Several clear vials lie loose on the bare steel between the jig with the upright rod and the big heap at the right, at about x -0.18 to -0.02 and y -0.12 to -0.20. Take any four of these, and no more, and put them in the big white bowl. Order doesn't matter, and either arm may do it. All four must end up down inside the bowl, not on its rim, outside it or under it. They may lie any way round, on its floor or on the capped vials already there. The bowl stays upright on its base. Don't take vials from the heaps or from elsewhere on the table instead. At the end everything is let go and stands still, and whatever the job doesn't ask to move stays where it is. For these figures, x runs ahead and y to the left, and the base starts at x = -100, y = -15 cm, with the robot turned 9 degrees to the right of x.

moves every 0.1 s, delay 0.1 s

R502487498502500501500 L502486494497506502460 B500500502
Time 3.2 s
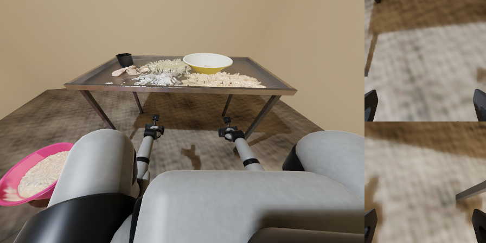C546 R589663381514568572598479501089e577606265 L450659386490566575598520496089e456606268

R504476494503499502500 L505469490494512505460
R507465491505498502500 L505458488493516506460
R510463487505498502500 L506457488493517506471
R508461486505498503500 L506457487493517507487
R507459487505498504500 L506458486492517507500
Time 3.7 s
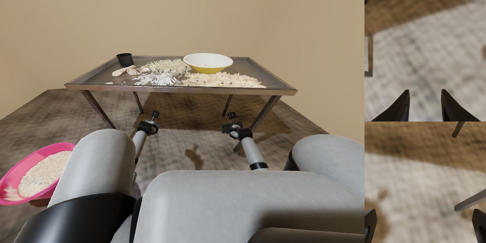C546 R591645380511561579598482501089e580607259 L450646379499575566593526473027e443600266

R507458488505498503500 L505457486492517507500
R506459488505497503500 L504457486492517507500
R505459488506497503500 L505457485492517507500
R506458488506498503500 L505457485492517507500
R504458488505497504500 L505457485492517507500
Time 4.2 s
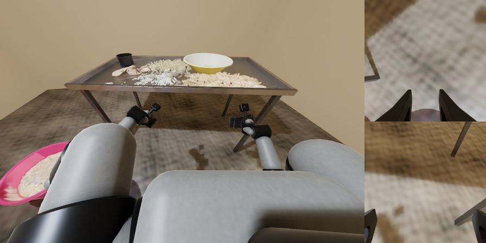C546 R595622375506551586599487501089e584607251 L452626371508585553578528444025e425582268

R504458489505497503500 L504457485492517507500
R505457489506497503500 L504457485492517507500
R503457489506497504500 L503456485493517507500
R505457490506497503500 L504455485493517507500
R503456491506497503500 L505456485492517507500e494435500
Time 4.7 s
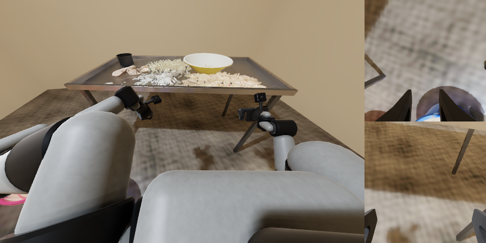C546 R598598369501541591600491503089e586607249 L454606362511593535556524420025e414555271

R504456491506498504500 L505456486493517507500e498440498
R502454492507497504500e534480496 L503451489494517507500
R505457492506498501500 L501453488494517507500
R505461493505498500500 L504457485492517506500
R503466494504498501500 L503458485492516507500
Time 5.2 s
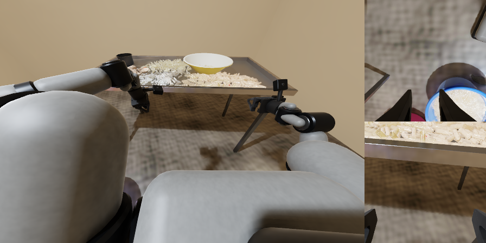C546 R600578365495531595600498506089e595601248 L457586353509598517527514405025e413530269

R503467495505498500500 L504459486493516507500
R503472496504499501500 L503464488494515506500e507472493
R503475496503499501500 L502469489494513505500e508474493
R502479497503499501500 L502471492496510504500
R500482497 L504474494498509503500
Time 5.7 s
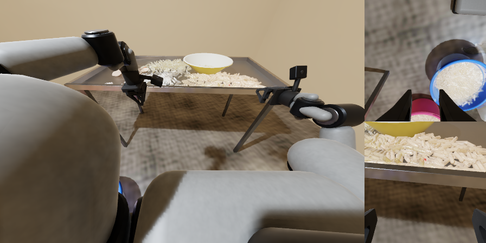C546 R603563362493523597600500507089e600597249 L457569346502600502503502400025e415518266

R498491498e506495499 L503488497499506502500
R499495499e505496497 L501497499
Le503496500
L502499501
L502498502
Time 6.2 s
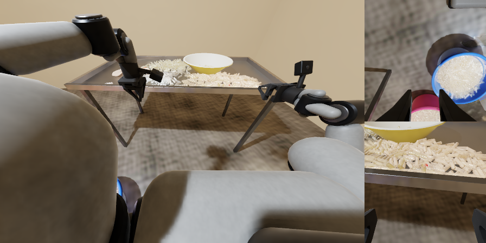C546 R602560362492522597600500509089e601596250 L458565344500600499498499400025e416515265

L503498502
L502500501
hold
hold
hold
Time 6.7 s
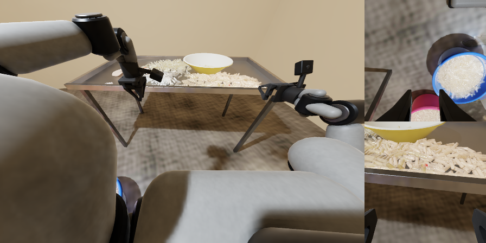C546 R602559362492522597600500509089e601596250 L458564345500600500497500400025e416515265

hold
hold
B505499500
B509497500
B514496500
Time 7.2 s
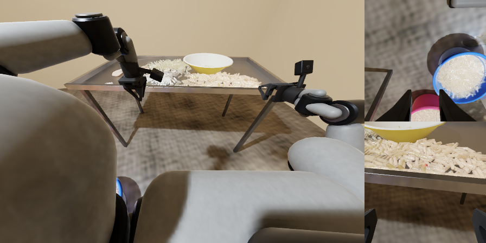C546 R602559362492522597600500509089e601596250 L458564345500600500496500400025e417515266

B518495500
B519494500
B519494500
B519494500
B519494500
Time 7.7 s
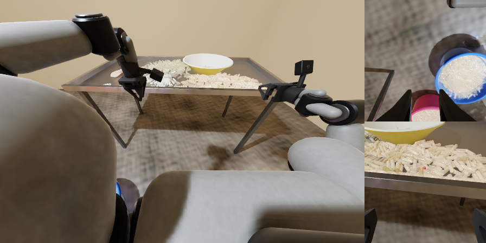C545 R599553364491522597600500510089e600589252 L456558346500600500497500400025e415508266

B519494500
B519494500
B519494500
B519494500
B519494500
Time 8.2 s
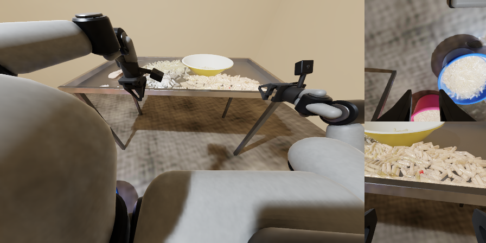C546 R601557358493522597600500507089e598593246 L457562343500600500495500400025e413512265

B519494500
B519494500
B519494500
B519494500
B519494500
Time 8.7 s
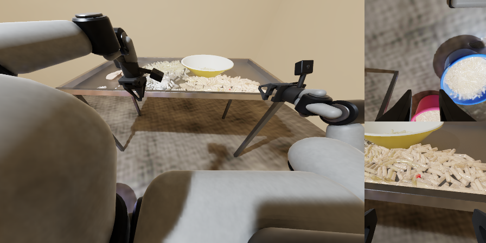C546 R601556360491522597600500509089e601592248 L457561342500600500497500400025e416511263

B519494500
B519495500
B519495500
B519494500
B519494500
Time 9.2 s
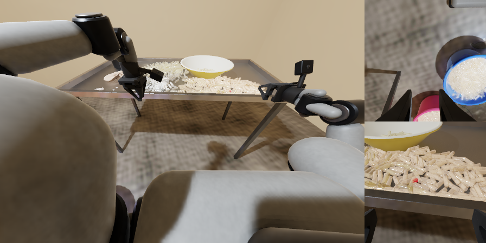C546 R598556361491522597600500509089e598593249 L454561343500600500497500400025e413512263

B519494500
B519494500
B518494500
B518494500
B518494500
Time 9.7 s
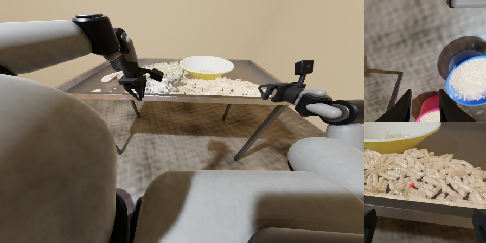C546 R599557361491522597600500509089e599593249 L455562343500600500497500400025e414513264

B519494500
B519494500
B519494500
B519494500
B519494500
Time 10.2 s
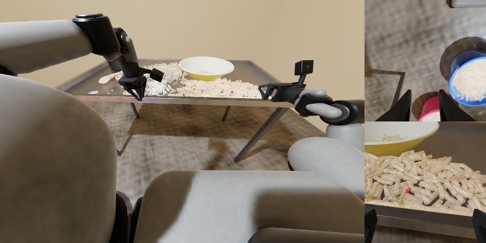C546 R599555360491522597600500509089e599592249 L455560343500600500497500400025e414511263

B519494500
B519494500
B519494500
B519494500
B519494500
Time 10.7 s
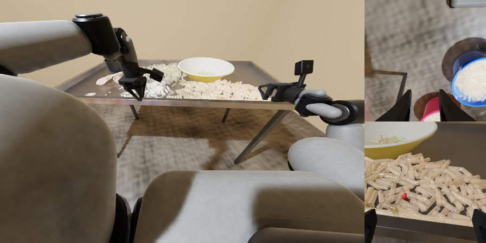C546 R600556362491522597600500509089e600593251 L456561344500600500497500400025e415512265

B519494500
B519494500
B519494500
B519494500
B519494500
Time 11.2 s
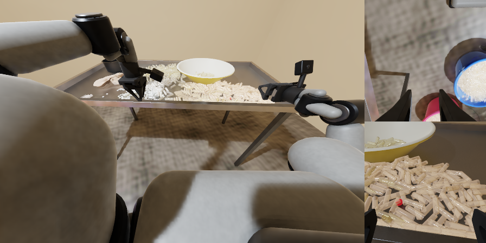C546 R601559363490522597600500510089e602595252 L458564345500600500498500400025e417514265

B519494500
B519494500
B519494500
B519495500
B519495500
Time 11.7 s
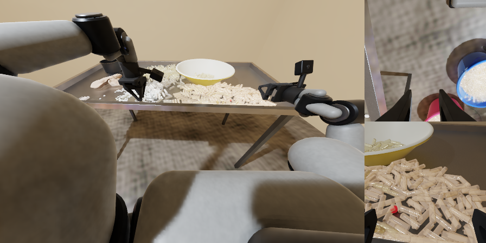C546 R598562364491522597600500509089e598598252 L454567345500600500497500400025e413517266

B519494500
B519494500
B519494500
B519494500
B519494500
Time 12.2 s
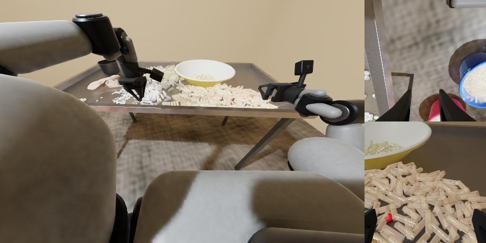C546 R595559361491522597600500509089e595595250 L451564344500600500497500400025e410514264

B519494500
B519494500
B519494500
B519494500
B518494500
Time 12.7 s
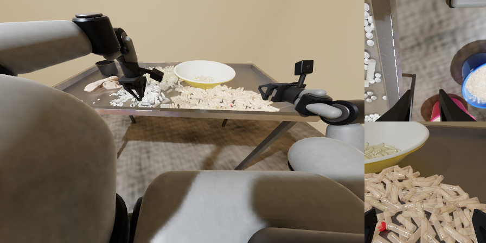C546 R601555361492522597600500508089e600592250 L457560345500600500496500400025e415511265

B518494500
B518494500
B519494500
B519494500
B519494500
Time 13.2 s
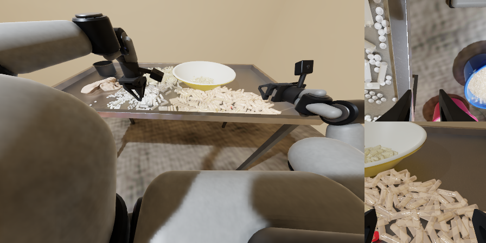C546 R601558360491522597600500510089e601594248 L457563341500600500498500400025e416513261

B519494500
B519494500
B519494500
B519494500
B519494500
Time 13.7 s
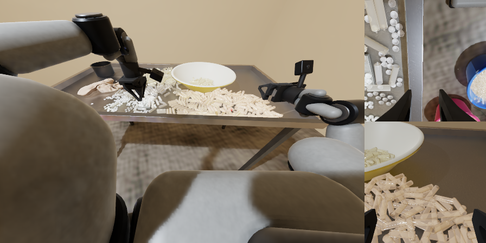C546 R602558364491522597600500509089e602594252 L458562347500600500497500400025e417513267

B519494500
B519494500
B519494500
B519494500
B519494500
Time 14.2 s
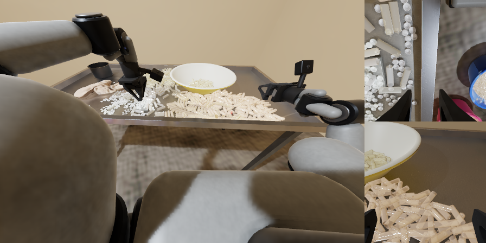C545 R599555363491522597600500510089e599592251 L455560345500600500497500400025e414511265

B519495500
B519495500
B519494500
B519494500
B519494500
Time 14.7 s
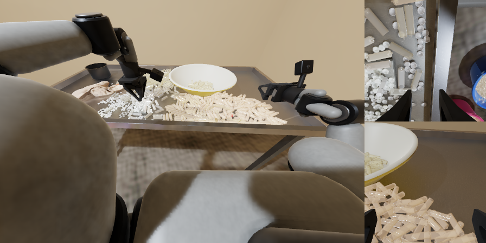C546 R601554362491522597600500510089e601591250 L457559344500600500497500400025e416510264

B519494500
B519494500
B519494500
B519494500
B519494500
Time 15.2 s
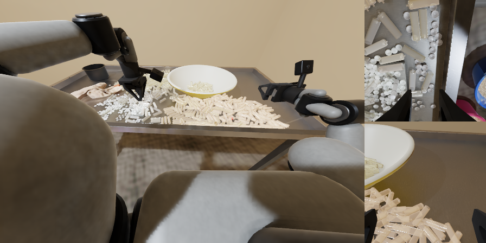C546 R601556362490522597600500510089e602592250 L457561343500600500498500400025e416511263

B519494500
B519494500
B519494500
B519494500
B519494500
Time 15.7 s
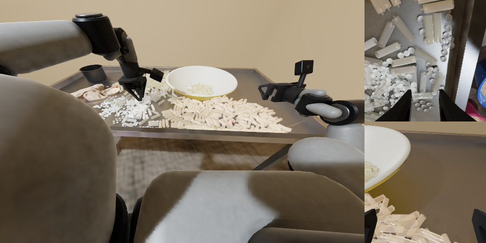C546 R601557363491522597600500509089e601594251 L457562345500600500497500400025e416513265

B519494500
B518494500
B518494500
B518494500
B519494500
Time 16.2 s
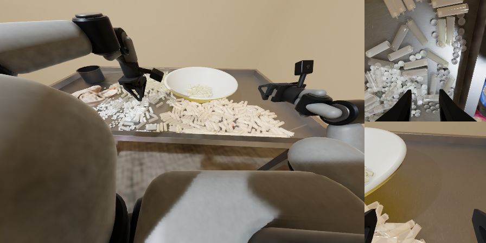C545 R599556364491522597600500510089e599592252 L455561346500600500497500400025e414511266

B519494500
B519494500
B519494500
B514496500
B509497500
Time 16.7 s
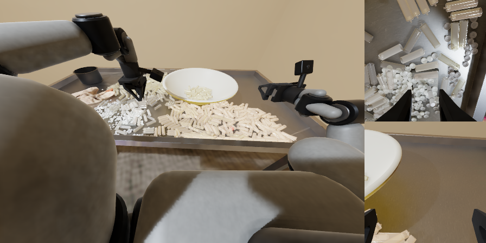C545 R597559360490522597599500510089e598595248 L453564341500600500498500400025e413515261

B505498500
hold
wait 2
L503511496499493500500
L505521493499486500500
L507527492500482500500
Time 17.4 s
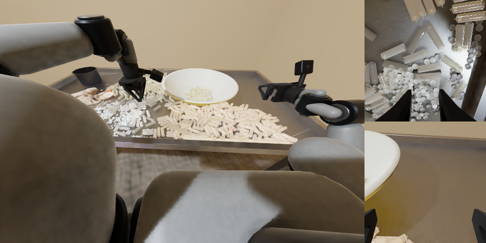C546 R597557363491522597600500510089e597593252 L453564345500600500505500400025e413513266

L509529491500482500500e506501509
L507529492500481500500e507501510
L507522495500483500500
L503509502502489500500
L503513499500491500500
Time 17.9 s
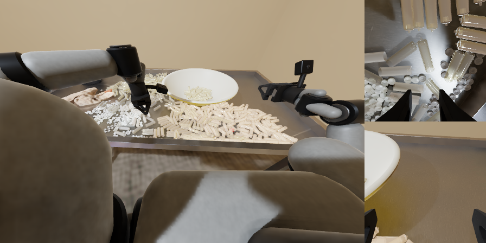C546 R597557363491522597600500510089e597593252 L456577341500600500535500406025e414515271

L502517497499490500500e503505509
L504516497500491499500e503505509
L502512497500492500500
L501504501501495500500
L502505500500497500500
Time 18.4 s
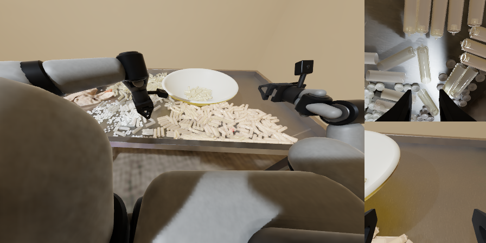C546 R597557363491522597600500510089e597593252 L456583340499600500548500412025e415518274

L501508499499496500500
L501508499499496499500
L502508499500496499500e502501504
L500508499500495500500e502500504
L500504500500497500500
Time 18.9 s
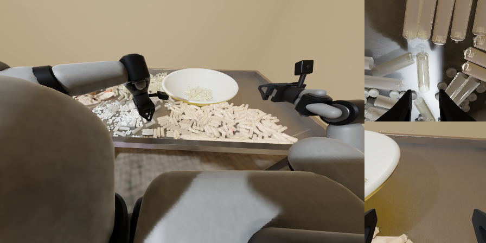C546 R597557363491522597600500510089e597593252 L457587340500600499554499416025e415521276

hold
hold
hold
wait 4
L498509501
L497518501500498500500
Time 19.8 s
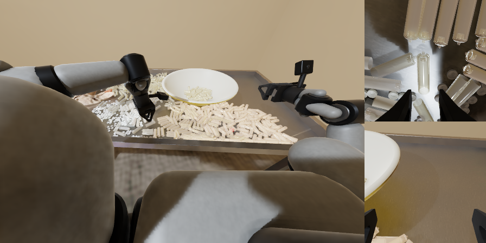C546 R597557363491522597600500510089e597593252 L457588340500600500555500417025e416521277

L499521499
L501518498
L501512499e503498502
L501509500e503495502
L500504502
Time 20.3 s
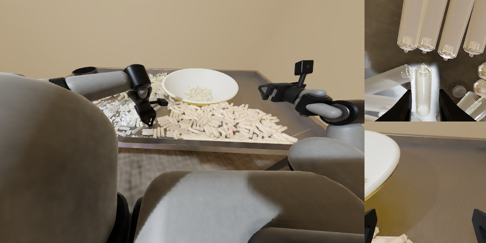C546 R597557363491522597600500510089e597593252 L456597339500600498557498418025e415526278

L501501504
L501501503501501500495
L501500503501501500495
L501500502500501500493
L500500502500501500493
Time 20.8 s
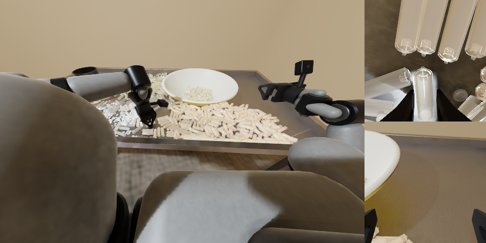C546 R597557363491522597600500510089e597593252 L456597339500600499557499418019e415525278

L501500502500501500493
L501500500500500500494
L501500499500500500495
L500500499500500500495
L499500500500500500495
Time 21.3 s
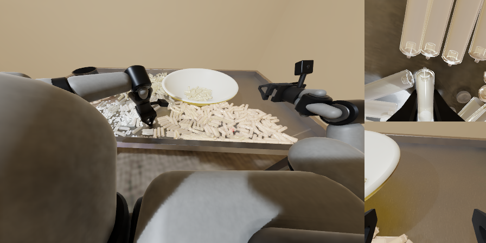C546 R597557363491522597600500510089e597593252 L456597340500600500557500418013e416525278

L500492500500500500506
L500483500
L500472501e506473494
L498465501e508467492
L499473503
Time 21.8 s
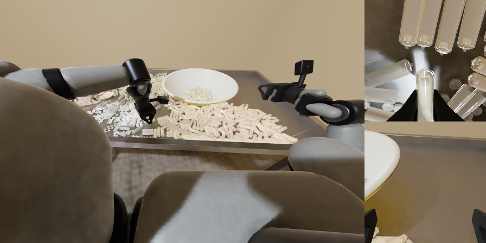C546 R597557363491522597600500510089e597593252 L456591339500600498556498417013e417520277

L501487504
hold
L499503498
L499502498
L500502499
hold
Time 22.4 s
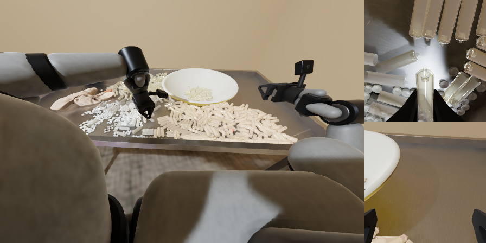C546 R597557363491522597600500510089e597593252 L457585341500600501556501417013e418514276

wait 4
L502483501501502500500
L504467503502504500500
L512450515506509501500
L519445524508512502500
L527460524506512502500
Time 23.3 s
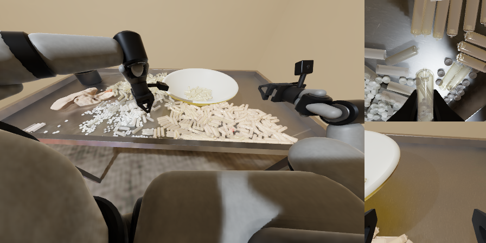C546 R597557363491522597600500510089e597593252 L459574343500600502550501413013e420508274

L529472523506511501500
L529480521505510501500e517489513
L519487514503506500500e513491508
L521488517504506500500
L526491521504508501500
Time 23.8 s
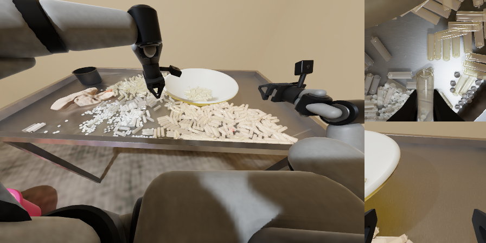C546 R597557363491522597600500510089e597593252 L470563352500600509536508407013e428502279

L531491525504510501500
L525493516503507500500
L523494517504506500500
L526495521504508501500
L532496526505510501500
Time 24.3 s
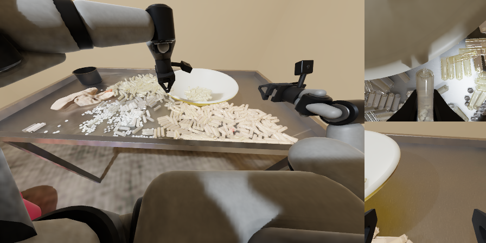C546 R597557363491522597600500510089e597593252 L481561362500599514525513404013e434503286

L526497515503507500500
L524499516503506500500
L526502521504507500500
L532503525504509500500
L526502515503507500500
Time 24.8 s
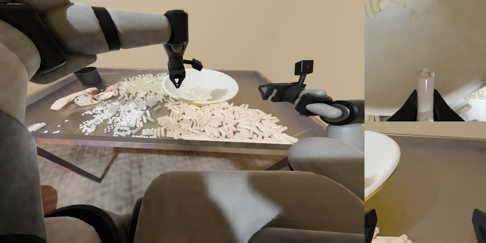C546 R597557363491522597600500510089e597593252 L493562372501598519513519403013e442505294

L523503516504507500500
L526504521504508500500
L531507525504509500500
L525505515503507500500
L524506515504506499500
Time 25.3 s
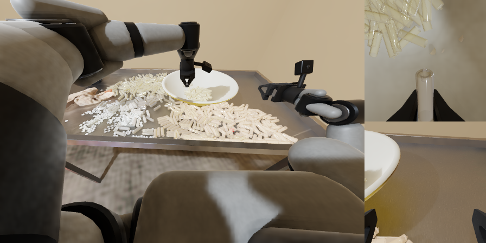C546 R597557363491522597600500510089e597593252 L505565381503597522499522403013e451510301

L526507521505507500500
L528511525505508500500
L524507513503507499500
L523508513503507499500
L524511519505507500500
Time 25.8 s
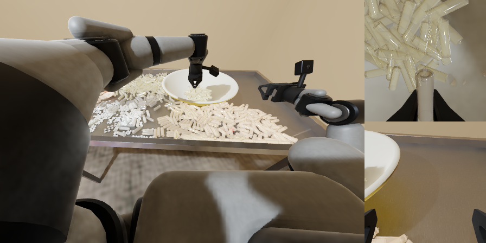C546 R597557363491522597600500510089e597593252 L515570389506596526488527404013e459515306

L523512519504506500500
L525515512503507499500
L520512513504507499500
L516512512504506500500
L510507507502503500500
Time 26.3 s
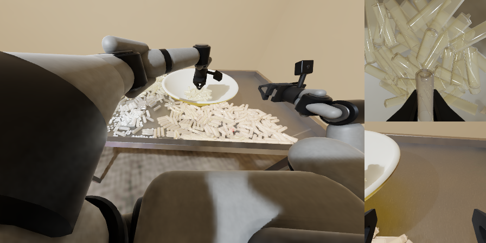C546 R597557363491522597600500510089e597593252 L523578396508595531477532408013e466521309

L509504504
L508504505502502499500
L508506505503503499500
L506506504502502499500
L505504504
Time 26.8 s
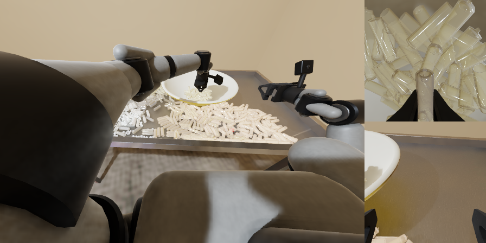C546 R597557363491522597600500510089e597593252 L526582398509595531474533409013e469524311

L504503503
L504504503
L504504502
L503502502
L503499502502501499514
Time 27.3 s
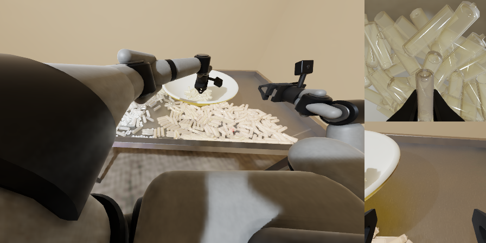C546 R597557363491522597600500510089e597593252 L527585398509595531474533409013e469526311

L503497502502501499513
L502497502502500500509
L502497502
L502497502
L502498501
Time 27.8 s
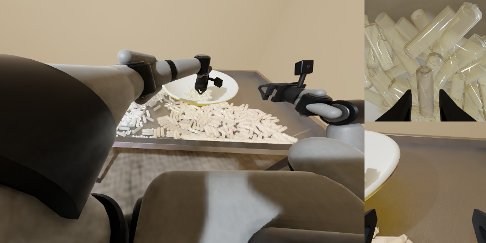C546 R597557363491522597600500510089e597593252 L527585399510594532473534410025e469526311

hold
hold
hold
hold
L493486495499501500500
L486473490498502500500
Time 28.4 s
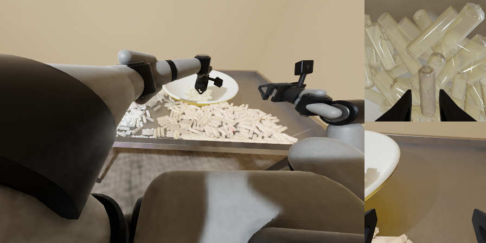C546 R597557363491522597600500510089e597593252 L527585399510594533473534410025e468525310

L471463482496502501500
L458463476495503503500
L458472476495503503500
L463481479496502502500
L468485479496502502500
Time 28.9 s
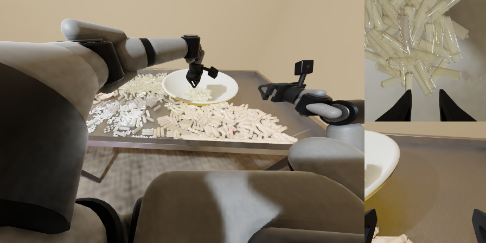C546 R597557363491522597600500510089e597593252 L514569390509595528468530410025e454515305

L478491483496502502500
L477490484497502502500
L474489479496503501500
L469488476495503502500
L475491485497501501500
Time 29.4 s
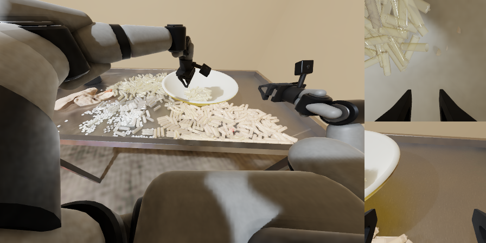C546 R597557363491522597600500510089e597593252 L502564381508597523464524410025e444509297

L477494483497502501500
L474495478496503501500
L469493475495503502500
L474493484497501502500
L476497482497502501500
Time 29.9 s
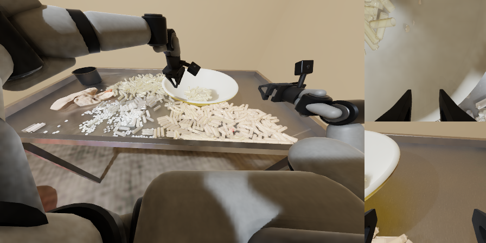C546 R597557363491522597600500510089e597593252 L489560373507598518461519410025e434505288

L475500477496503501500
L468500474495503502500
L474498483496501502500
L478503482496502501500
L476508478496503501500
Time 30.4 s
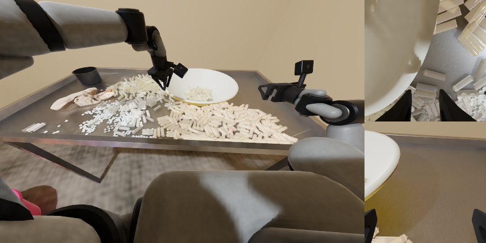C546 R597557363491522597600500510089e597593252 L477560364505599514457514411025e427503278

L470511474495503502500
L475506483497501501500
L480511484497502501500
L480519483496503501500
L478525480495503502500
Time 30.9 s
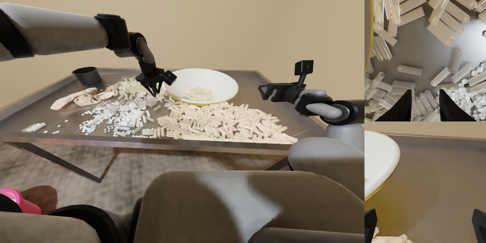C546 R597557363491522597600500510089e597593252 L466565355503600508452509412025e423502271

L479530485496502502500
L486531488497503501500
L492527491497502500500
L496522493497502500500
L497518497
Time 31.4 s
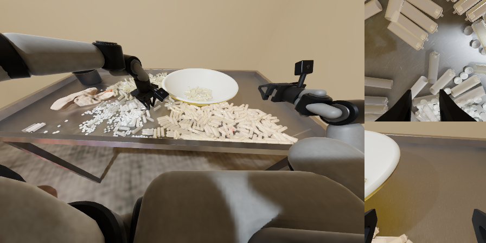C546 R597557363491522597600500510089e597593252 L459578349501600503449503414025e420505268

L498517497498502501500
L499515497498502501500
L501509498
L501507498
L500508499
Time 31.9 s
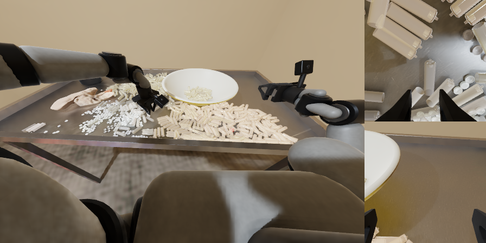C546 R597557363491522597600500510089e597593252 L458584348500600501448501415025e420507269

L500510498
L500510498
L500509499
L500506499
L500504499
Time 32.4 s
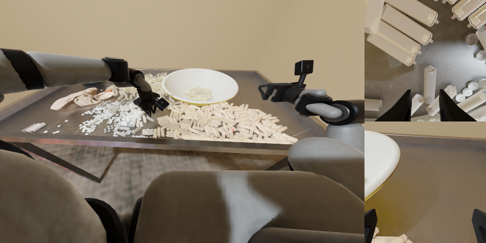C546 R597557363491522597600500510089e597593252 L459588348500600501447501415025e419508270

hold
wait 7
L498507499
L496514497499501500500
L496517496
L499514498
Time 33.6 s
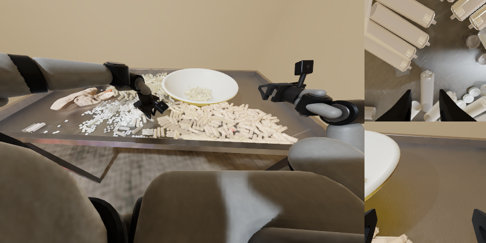C546 R597557363491522597600500510089e597593252 L457592348500600500447500415025e419509271

L501510500
L501509500
L500507500
L500505500
L500502500500500500495
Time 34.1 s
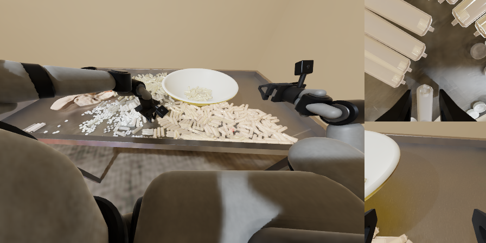C546 R597557363491522597600500510089e597593252 L457597347500600500446500416025e419511272

L500500500500500500495
L500499500500500500493
L500499500500500500493
L501499500500500500493
L500499500500500500494
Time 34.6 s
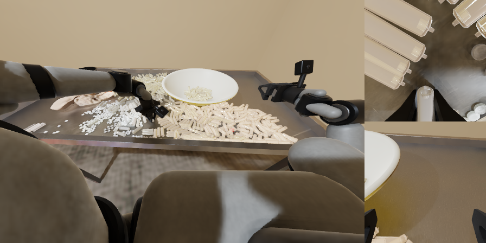C546 R597557363491522597600500510089e597593252 L457597347500600500446499416015e419511272

L500499500500500500495
L500499500500500500495
L500500500500500500495
L500492500500500500506
L500484500
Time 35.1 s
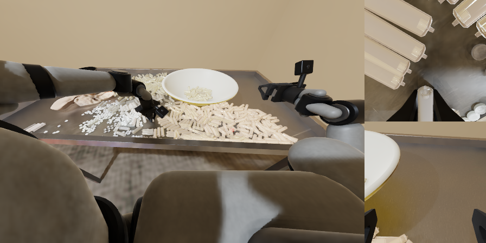C546 R597557363491522597600500510089e597593252 L457597347500600500446499416013e419511272

L500473500
L500463501
L500474501
L501490499
L501500497
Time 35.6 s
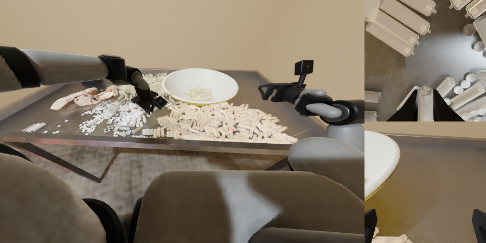C546 R597557363491522597600500510089e597593252 L457586349499600502447501415013e419507269

L501501496
L501501497
hold
hold
hold
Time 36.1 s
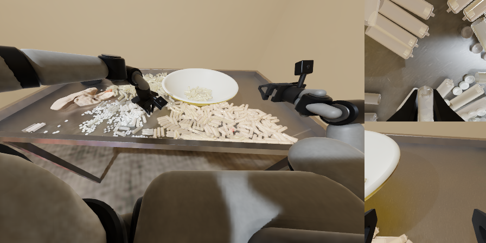C546 R597557363491522597600500510089e597593252 L457586348499600501447500415013e420507269

hold
L502483503501499499500
L505467505502499499500
L515453517505497499500
L525446527508496498500
L528461527506496498500
L526475525505497498500
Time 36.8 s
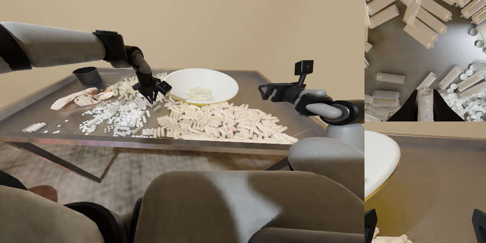C546 R597557363491522597600500510089e597593252 L464569353502600505450505414013e421504270

L524481525504497499500
L518486518503498499500
L520488520503498499500
L523490523503496498500
L528487528505496498500
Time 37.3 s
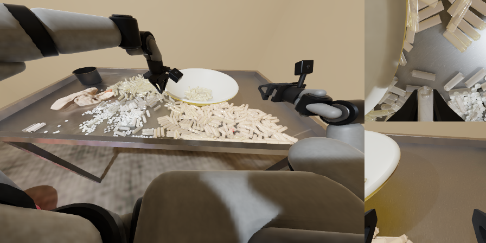C546 R597557363491522597600500510089e597593252 L474562363504599510454511412013e426504278

L522491520504499499500
L521495521503498499500
L523496526504496499500
L528496529505496499500
L524497519503499499500
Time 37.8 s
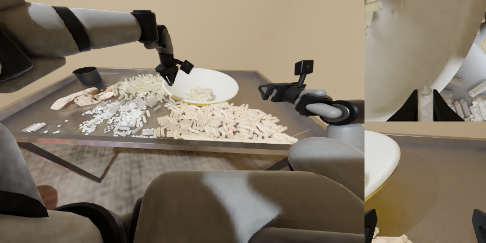C546 R597557363491522597600500510089e597593252 L485560374506599515459516410013e434506288

L522499521503498498500
L522501526505496498500
L527503529505496498500
L525502519503499498500
L523504521504498498500
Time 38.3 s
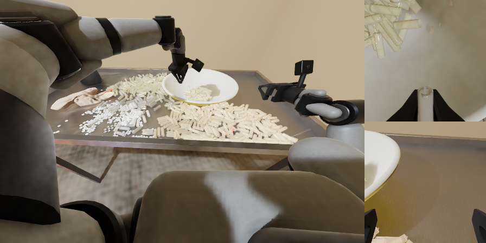C546 R597557363491522597600500510089e597593252 L497561383507598519462520410013e443509297

L522508525505496499500e524507515
L525512528505496498500e529510517
L523507517504499499500
L520512516503498499500
L519517521504496498500
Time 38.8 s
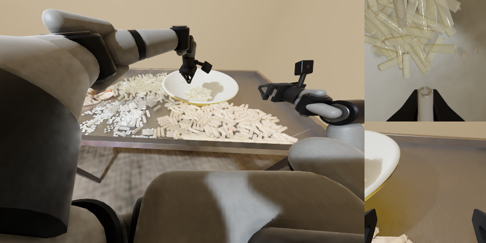C546 R597557363491522597600500510089e597593252 L508566392509597524465525410013e454514304

L517520521504496498500
L519522514504498498500
L514519513504497498500
L509517512503497499500
L504510508502498499500
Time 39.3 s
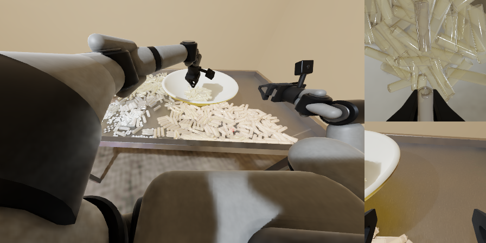C546 R597557363491522597600500510089e597593252 L514576400509595528470530409013e461520309

L504507505503498499500
L502507505503498499500
L502508505503498499500
L502509504
L501506504
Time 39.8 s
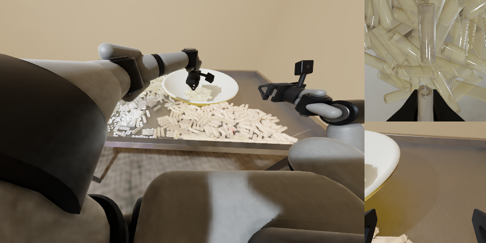C546 R597557363491522597600500510089e597593252 L515581401510595531473532409013e462523310

L501505503
L501505503
L499507503
L499506503
L500502503502499500514
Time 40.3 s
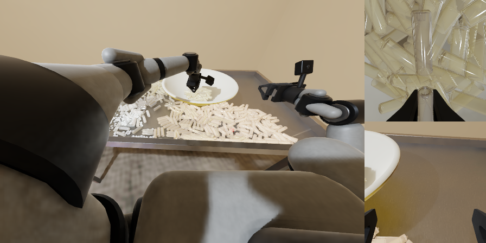C546 R597557363491522597600500510089e597593252 L516585401511595531472532410013e463525310

L499499504502499500513
L499498504501499501509
L499498503
L500498503
L500498502
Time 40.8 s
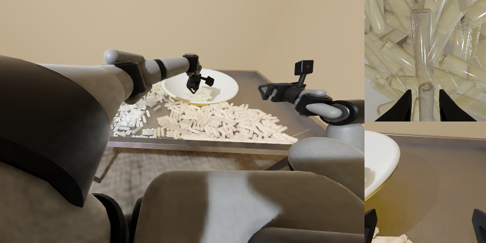C546 R597557363491522597600500510089e597593252 L516585402510594531473533410025e463526310

hold
hold
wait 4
L497484498500502500500
L494467495499505501500
L481453487498509503500
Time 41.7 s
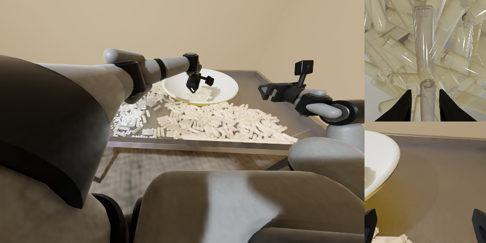C546 R597557363491522597600500510089e597593252 L515583402509595531472532410025e462524309

L474449480497513503500
L469463478496512503500
L467476480497508502500
L471483478497508502500
L480489483497506502500
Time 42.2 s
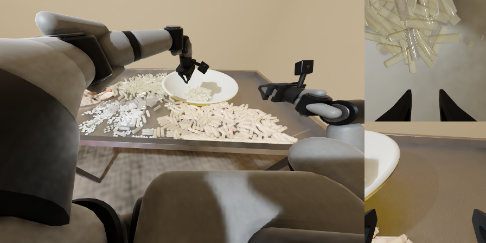C546 R597557363491522597600500510089e597593252 L503564393511596525455527415025e450513302

L478491483498506502500
L475493478497508502500
L471492475496510503500
L475493484498506502500
L477497482498506502500
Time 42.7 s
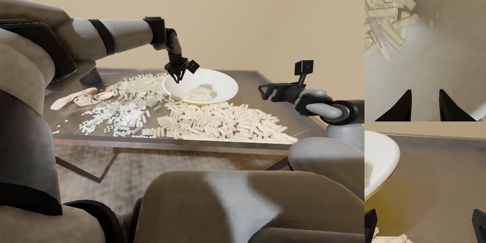C546 R597557363491522597600500510089e597593252 L491560384510597520444522420025e439509295

L476500476497508502500
L472499473496509502500
L474498483498505502500
L476501482498506502500
L477505477497509502500
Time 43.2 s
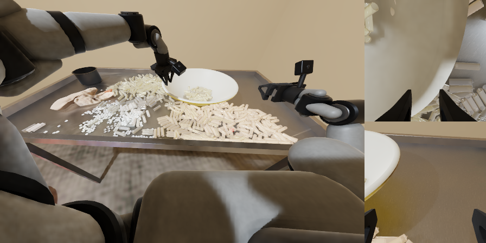C546 R597557363491522597600500510089e597593252 L479559375509598516435518426025e431507287

L472506473496509503500
L475504482497505502500
L478507481497506502500
L478510478497508502500
L473514474496509502500
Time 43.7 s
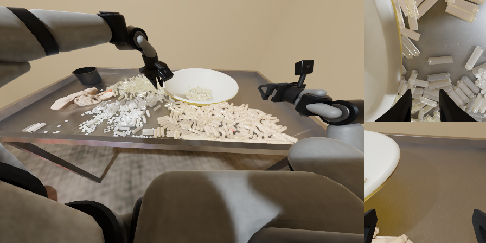C546 R597557363491522597600500510089e597593252 L468561366506599512425513435025e426506280

L477511482497506501500
L480513483497506502500
L480518481497508502500
L477524478496509502500
L483516486498505501500
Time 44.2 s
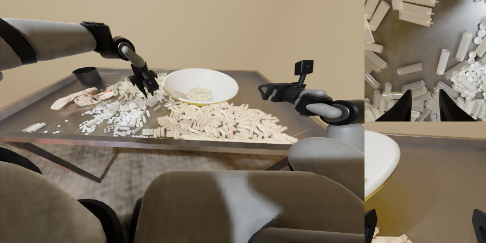C546 R597557363491522597600500510089e597593252 L457568357504600506417506445025e421506274

L488518489498505501500
L490522488498508501500
L491524487497508501500
L492524490497505501500
L497518494499505500500
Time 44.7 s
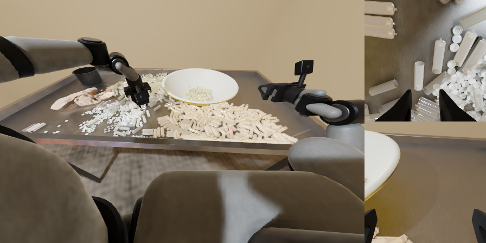C546 R597557363491522597600500510089e597593252 L450578352501600502412502453025e419509272

L499516495499504500500
L499514495498504500500
L500510496498503500500
L501508498
L502508499
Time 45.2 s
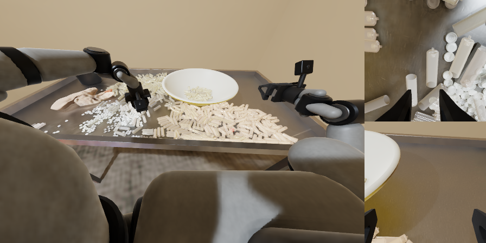C546 R597557363491522597600500510089e597593252 L449584350499600501409500458025e419511273

L502509498
L501509498
L502509498
L502507498
L502504498
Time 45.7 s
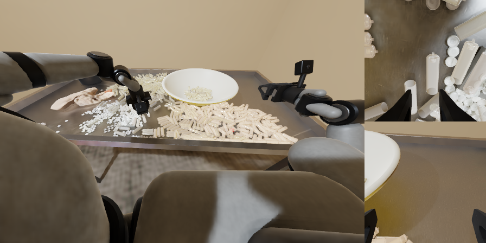C546 R597557363491522597600500510089e597593252 L449588350499600501409500458025e419512274

L502502499
L502501499
L502501499
hold
L499508495
L496514491
L497517492
L497513497
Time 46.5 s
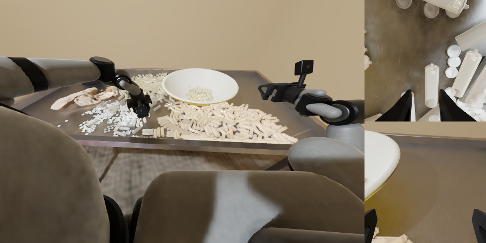C546 R597557363491522597600500510089e597593252 L448592348500600500409500458025e418513274

L500510500
L501509499
L500507499
L501505499
L501502500500500500495
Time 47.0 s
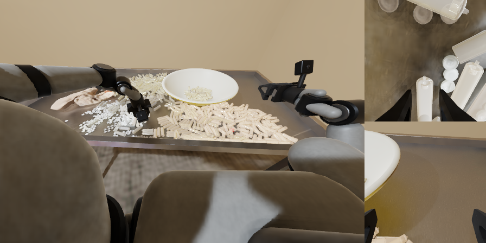C546 R597557363491522597600500510089e597593252 L447597348500600500409500458025e418515274

L501501500500500500495
L501500500500500500493
L501500500500500500493
L501500499500500500493
L501500499500500500494
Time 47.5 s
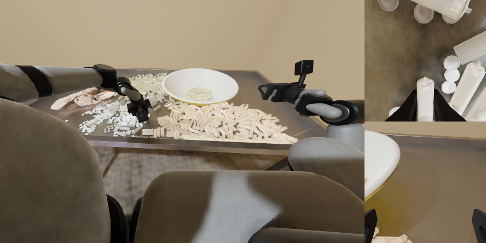C546 R597557363491522597600500510089e597593252 L447597348500600500410500457014e418515274

L501500499500500500495
L500500500500500500495
L500500500500500500495
L500492500500500500506
L500484500
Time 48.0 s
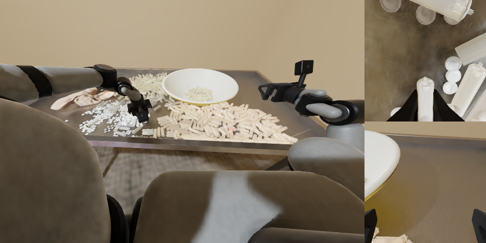C546 R597557363491522597600500510089e597593252 L448597348500600500410500457013e418514274

L500472500
L499462501
L498473502
L498487503
L498498500
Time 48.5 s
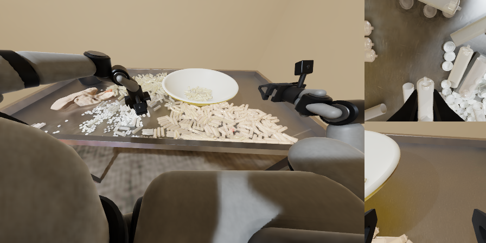C546 R597557363491522597600500510089e597593252 L449586348500600501409501458013e418511272

L498499499
hold
hold
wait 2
L503484502500498500500
L506469503501496499500
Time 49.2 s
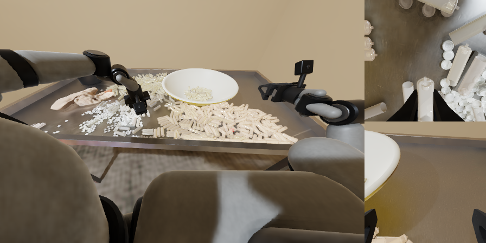C546 R597557363491522597600500510089e597593252 L449586348500600500409500458013e418510272

L518457512503492499500
L526452519504488499500
L532463520504489498500
L535475518503492498500
L533482516502493499500
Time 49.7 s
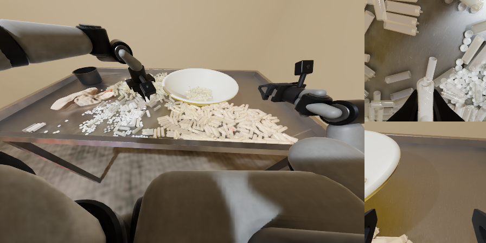C546 R597557363491522597600500510089e597593252 L458568354503600503418504443013e421505272

L523489511502496500500
L524489512502495499500
L529489515502493499500
L535488518502492499500
L526491512502496499500
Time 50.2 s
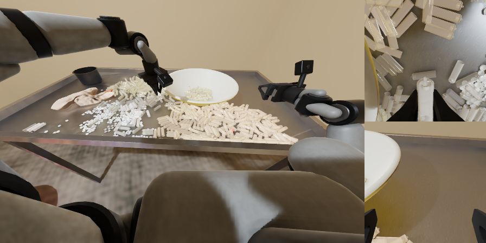C546 R597557363491522597600500510089e597593252 L471564360504600505425506434013e426505278

L524494513502495499500
L527495517502492499500
L536494520503492498500e522495519
L527494512502496499500e518494512
L525496513503495499500
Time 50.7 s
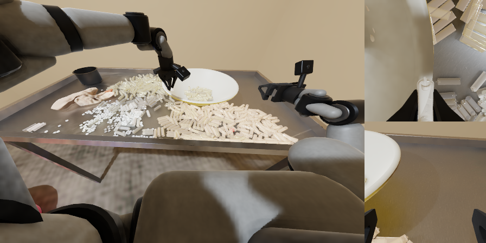C546 R597557363491522597600500510089e597593252 L485562366505600507432508427013e433504286

L528500517503492499500
L535501520503491498500
L527500512502496498500
L525502513502495499500
L527503518503492499500
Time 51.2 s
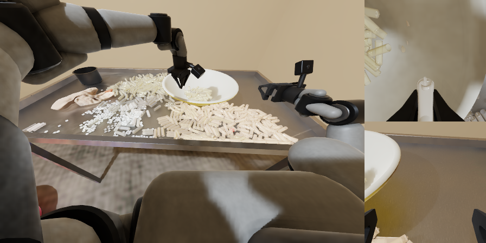C546 R597557363491522597600500510089e597593252 L497562372505599509441511420013e441505293

L536505520503492498500
L528503512502496498500
L524506513503495499500
L525509518503492499500
L532513520503491498500
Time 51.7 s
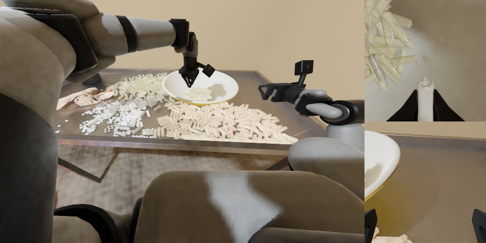C546 R597557363491522597600500510089e597593252 L508565379505599512452513413013e451507300

L537516516503493498500
L534518515503493498500
L525515512502494498500
L519517510502494499500
L515516510503494499500
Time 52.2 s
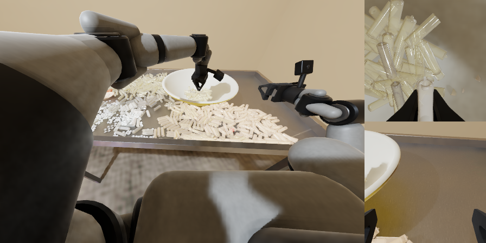C546 R597557363491522597600500510089e597593252 L522573386506599515463516408013e463514306

L513516508503495499500
L508509504502497499500
L505508504
L502509505502497500500
L502510505502497500500
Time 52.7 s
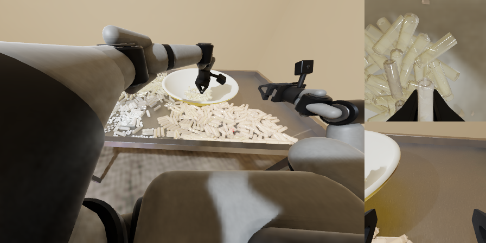C546 R597557363491522597600500510089e597593252 L526579388507598517469518407013e468518308

L503509503
L502506503502498500500
L500507503
L500507503
L500508503
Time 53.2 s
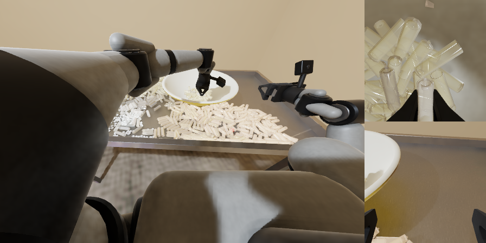C546 R597557363491522597600500510089e597593252 L527583388507598518471519406013e469520309

L499505503
L499502503501500501514
L500500503501500501513
L500499502501499500509
L501499501
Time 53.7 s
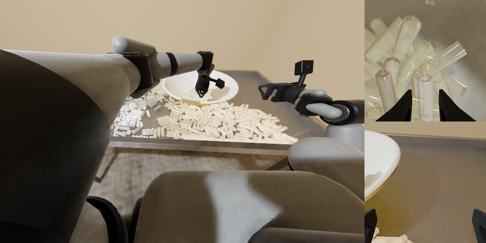C546 R597557363491522597600500510089e597593252 L527585389506598518472519406025e469521309

hold
L500499502
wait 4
L495486498500503501500
L488472496500505501500
L472461491499509502500
L460459487498511502500
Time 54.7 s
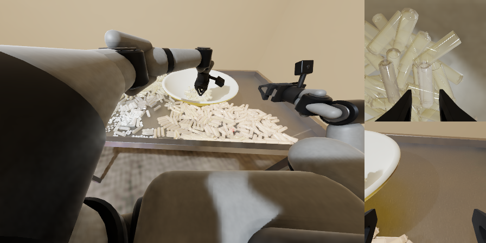C546 R597557363491522597600500510089e597593252 L524580388506598518467519408025e466518308

L456468487497510502500
L458478488497508502500
L465482487498508502500
L478488490498506501500
L477489490498506501500
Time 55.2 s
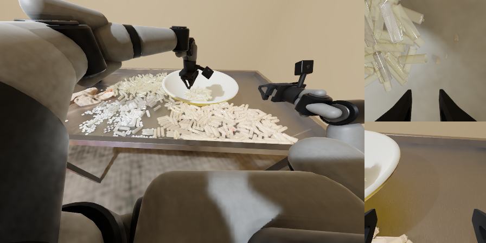C546 R597557363491522597600500510089e597593252 L506567382506599515452516413025e450509300

L470490487498508502500
L464488485498509502500
L472490491498504501500
L474493490498505501500
L472494486498508502500
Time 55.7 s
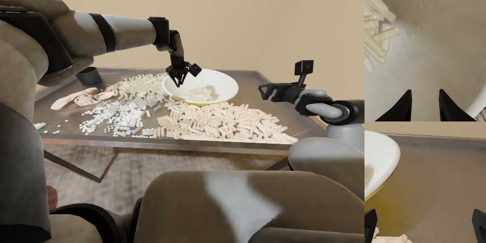C546 R597557363491522597600500510089e597593252 L493563378506599512443513419025e441506294

L465493484498509502500
L472494490498505501500
L474497489498505501500
L472499487498508501500
L464500485498509502500e487494483
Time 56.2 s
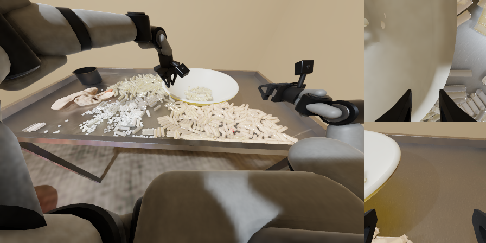C546 R597557363491522597600500510089e597593252 L481561372505599509432510428025e434505288

L472500490498504502500e493494488
L474505490498504501500
L471505489498508501500
L464509486498509502500
L472507491499504501500
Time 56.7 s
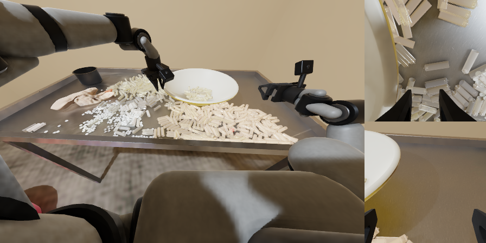C546 R597557363491522597600500510089e597593252 L468563366504600505422506438025e429504282

L476512492499504501500
L475519491498507501500
L473524490498508502500
L475528492498507502500
L483528493498507501500
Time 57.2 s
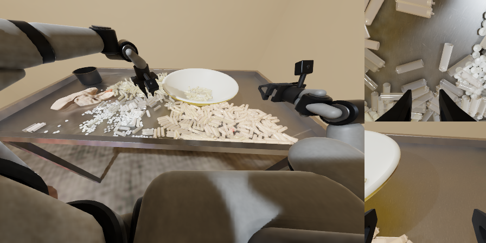C546 R597557363491522597600500510089e597593252 L456571362502600503415503447025e425507280

L488525495498505501500
L492521496498505501500
L495517498499504501500
L497516499499504500500
L499512499499504500500
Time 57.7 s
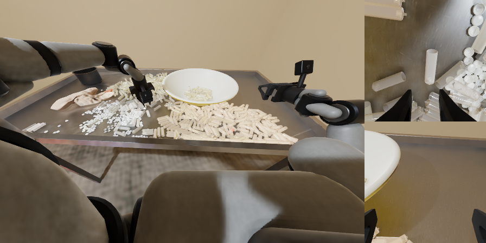C546 R597557363491522597600500510089e597593252 L451582360500600501411501454025e424511281

L498509498
L499505500
L500506500
L500508499
L500508499
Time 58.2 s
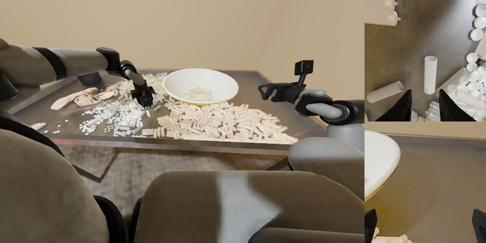C546 R597557363491522597600500510089e597593252 L451586360500600500410500456025e424513282

L499507499
L499505500
L500503500
hold
hold
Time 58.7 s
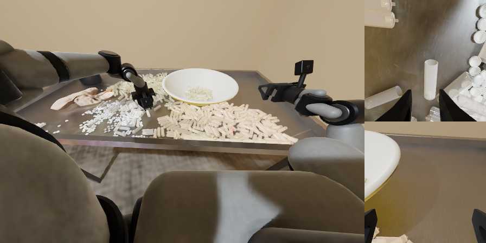C546 R597557363491522597600500510089e597593252 L451588360500600500410500457025e424514283

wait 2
L497507497500501500500
L496514495500502500500
L496518494
L498516496
L500511498
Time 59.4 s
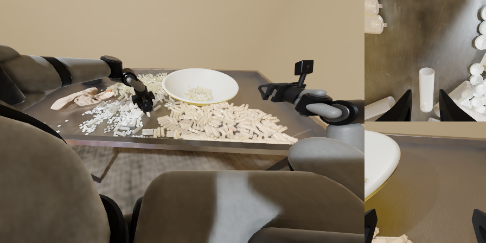C546 R597557363491522597600500510089e597593252 L450593359500600501409500458025e423516283

L500509499
L500506499
L500505499
L500503499500500500495
L500501499500500500495
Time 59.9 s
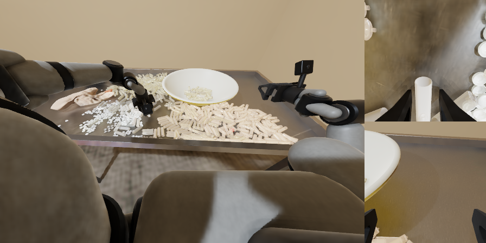C546 R597557363491522597600500510089e597593252 L449597359500600501410500457025e423517283

L501500499500500500493
L500500499500500500493
L500500499500501500493
L500500500500501500494
L500500500500500500495
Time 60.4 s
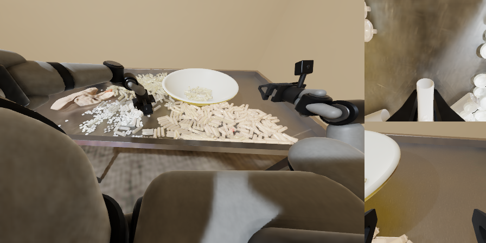C546 R597557363491522597600500510089e597593252 L450597359500600501410500457014e423517283

L499500500500500500495
L500500500499500500495
L500492500500500500506
L501484499
L500472500
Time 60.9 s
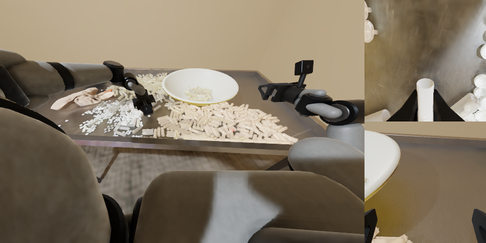C546 R597557363491522597600500510089e597593252 L450596359500600501409501458013e423517283

L499463501
L498474501
L498488502
L498497500
hold
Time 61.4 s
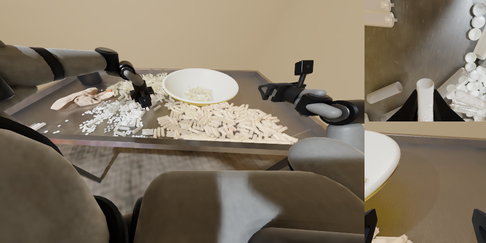C546 R597557363491522597600500510089e597593252 L451586359500600502409501458013e424513282

hold
L502484500499498500500
L504468502500495500500
L513455510503490499500
L522449517504486498500
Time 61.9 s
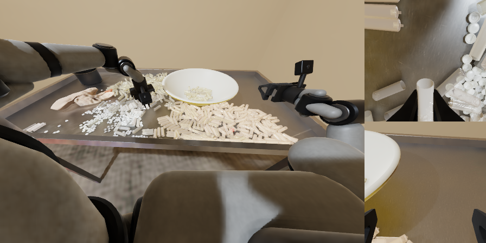C546 R597557363491522597600500510089e597593252 L452580359501600500411501454013e424511281

L533456521504485498500
L542463524504486498500
L542475522503489498500
L538483519502491498500
L534488518502491499500
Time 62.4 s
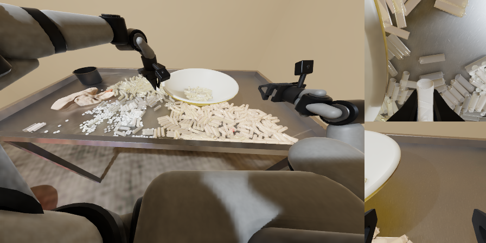C546 R597557363491522597600500510089e597593252 L468563369504600506425507434013e430505284

L521492511501494499500
L522493512502495499500
L526495516502491499500
L533495520502490498500
L526495513502495498500e519495510
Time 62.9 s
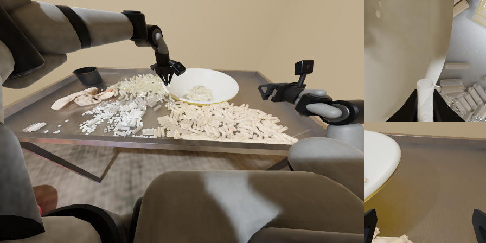C546 R597557363491522597600500510089e597593252 L480561376505600508435509424013e437505290

L523499513502495499500e519496510
L526501517503491499500
L535503520503490498500
L527503512502495499500
L523507512502495499500
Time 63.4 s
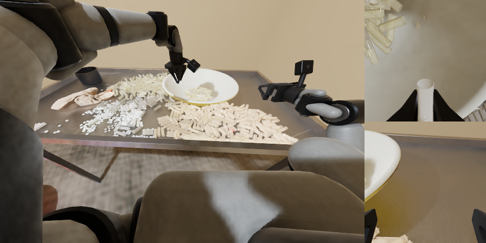C546 R597557363491522597600500510089e597593252 L494561382506599511445513418013e447505296

L523512517502491498500
L528515519502490498500
L532520515502492498500
L529523514503491498500
L519520511502493498500
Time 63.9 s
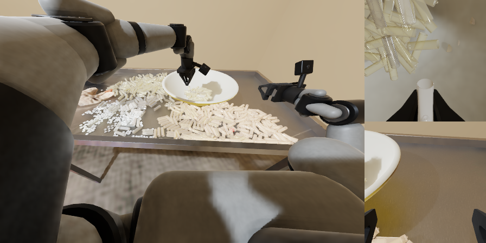C546 R597557363491522597600500510089e597593252 L506568390506599515458516411013e457509303

L513520508502494499500
L509520507502493499500
L506520506502494499500
L504513503501497500500
L501510503501497500500
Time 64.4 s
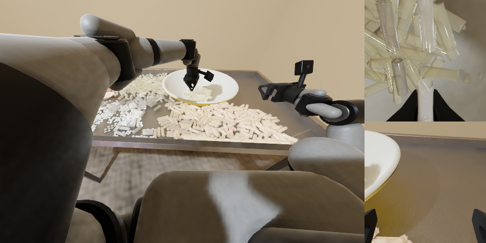C546 R597557363491522597600500510089e597593252 L512578392507598517467519408013e462514306

L500509504501496500500
L500510503501497500500
L500510502
L499508502501498500500
L499507503
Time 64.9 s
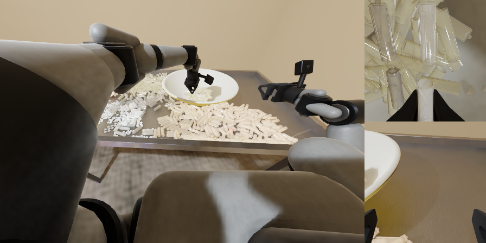C546 R597557363491522597600500510089e597593252 L513582393507598518470519407013e463517307

L500508502
L500508501
L499505502
L498502502501499501514
L498500503501499501513
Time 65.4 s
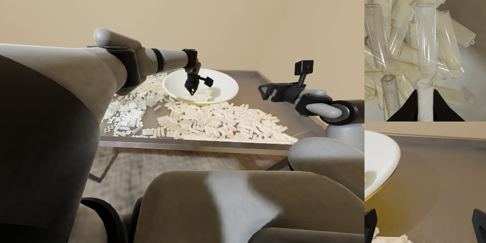C546 R597557363491522597600500510089e597593252 L513585393507598518471519406015e463518308

L499500502501499500509
L499500502
L499500502
hold
hold
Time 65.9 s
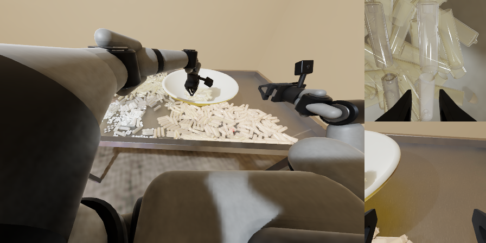C546 R597557363491522597600500510089e597593252 L513585393507598519471520406025e463517307

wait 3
L500486499
L499472499
L497455496
L498444492
L497447488
L495455485
L494467486
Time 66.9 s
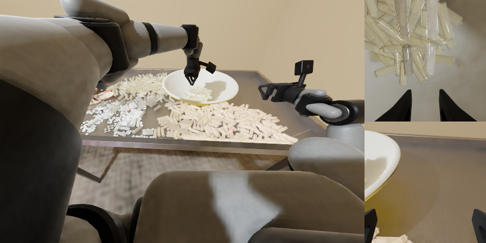C546 R597557363491522597600500510089e597593252 L511565391506598520472521406025e461508303

L495475488
L497486492
L499495495
L500498497
L501499498
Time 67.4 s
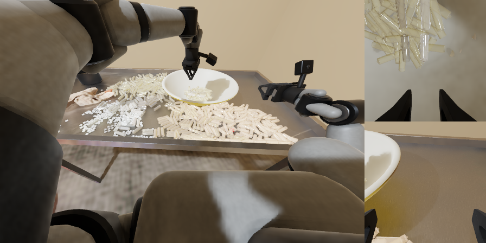C546 R597557363491522597600500510089e597593252 L510557387506598520472521406025e458503300

L501499498
L501499498
L501499498
hold
hold
hold
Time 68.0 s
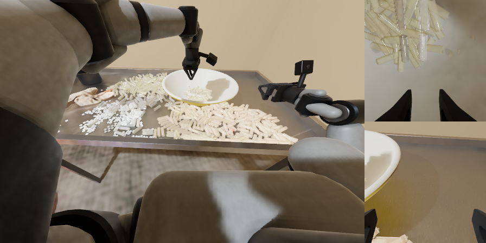C546 R597557363491522597600500510089e597593252 L510557387506598520472521406025e458503300

hold
hold
hold
hold
hold
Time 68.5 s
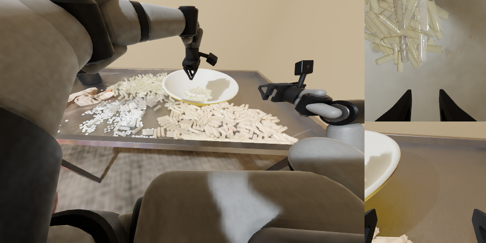C546 R597557363491522597600500510089e597593252 L510557387506598519472520406025e458503300

hold
hold
hold
hold
hold
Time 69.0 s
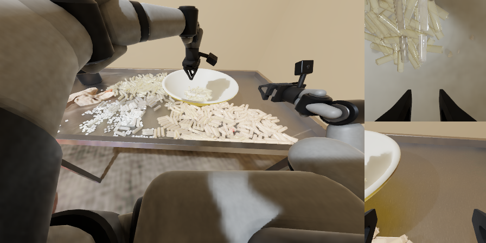C546 R597557363491522597600500510089e597593252 L510557387506598519472520406025e458503300

done
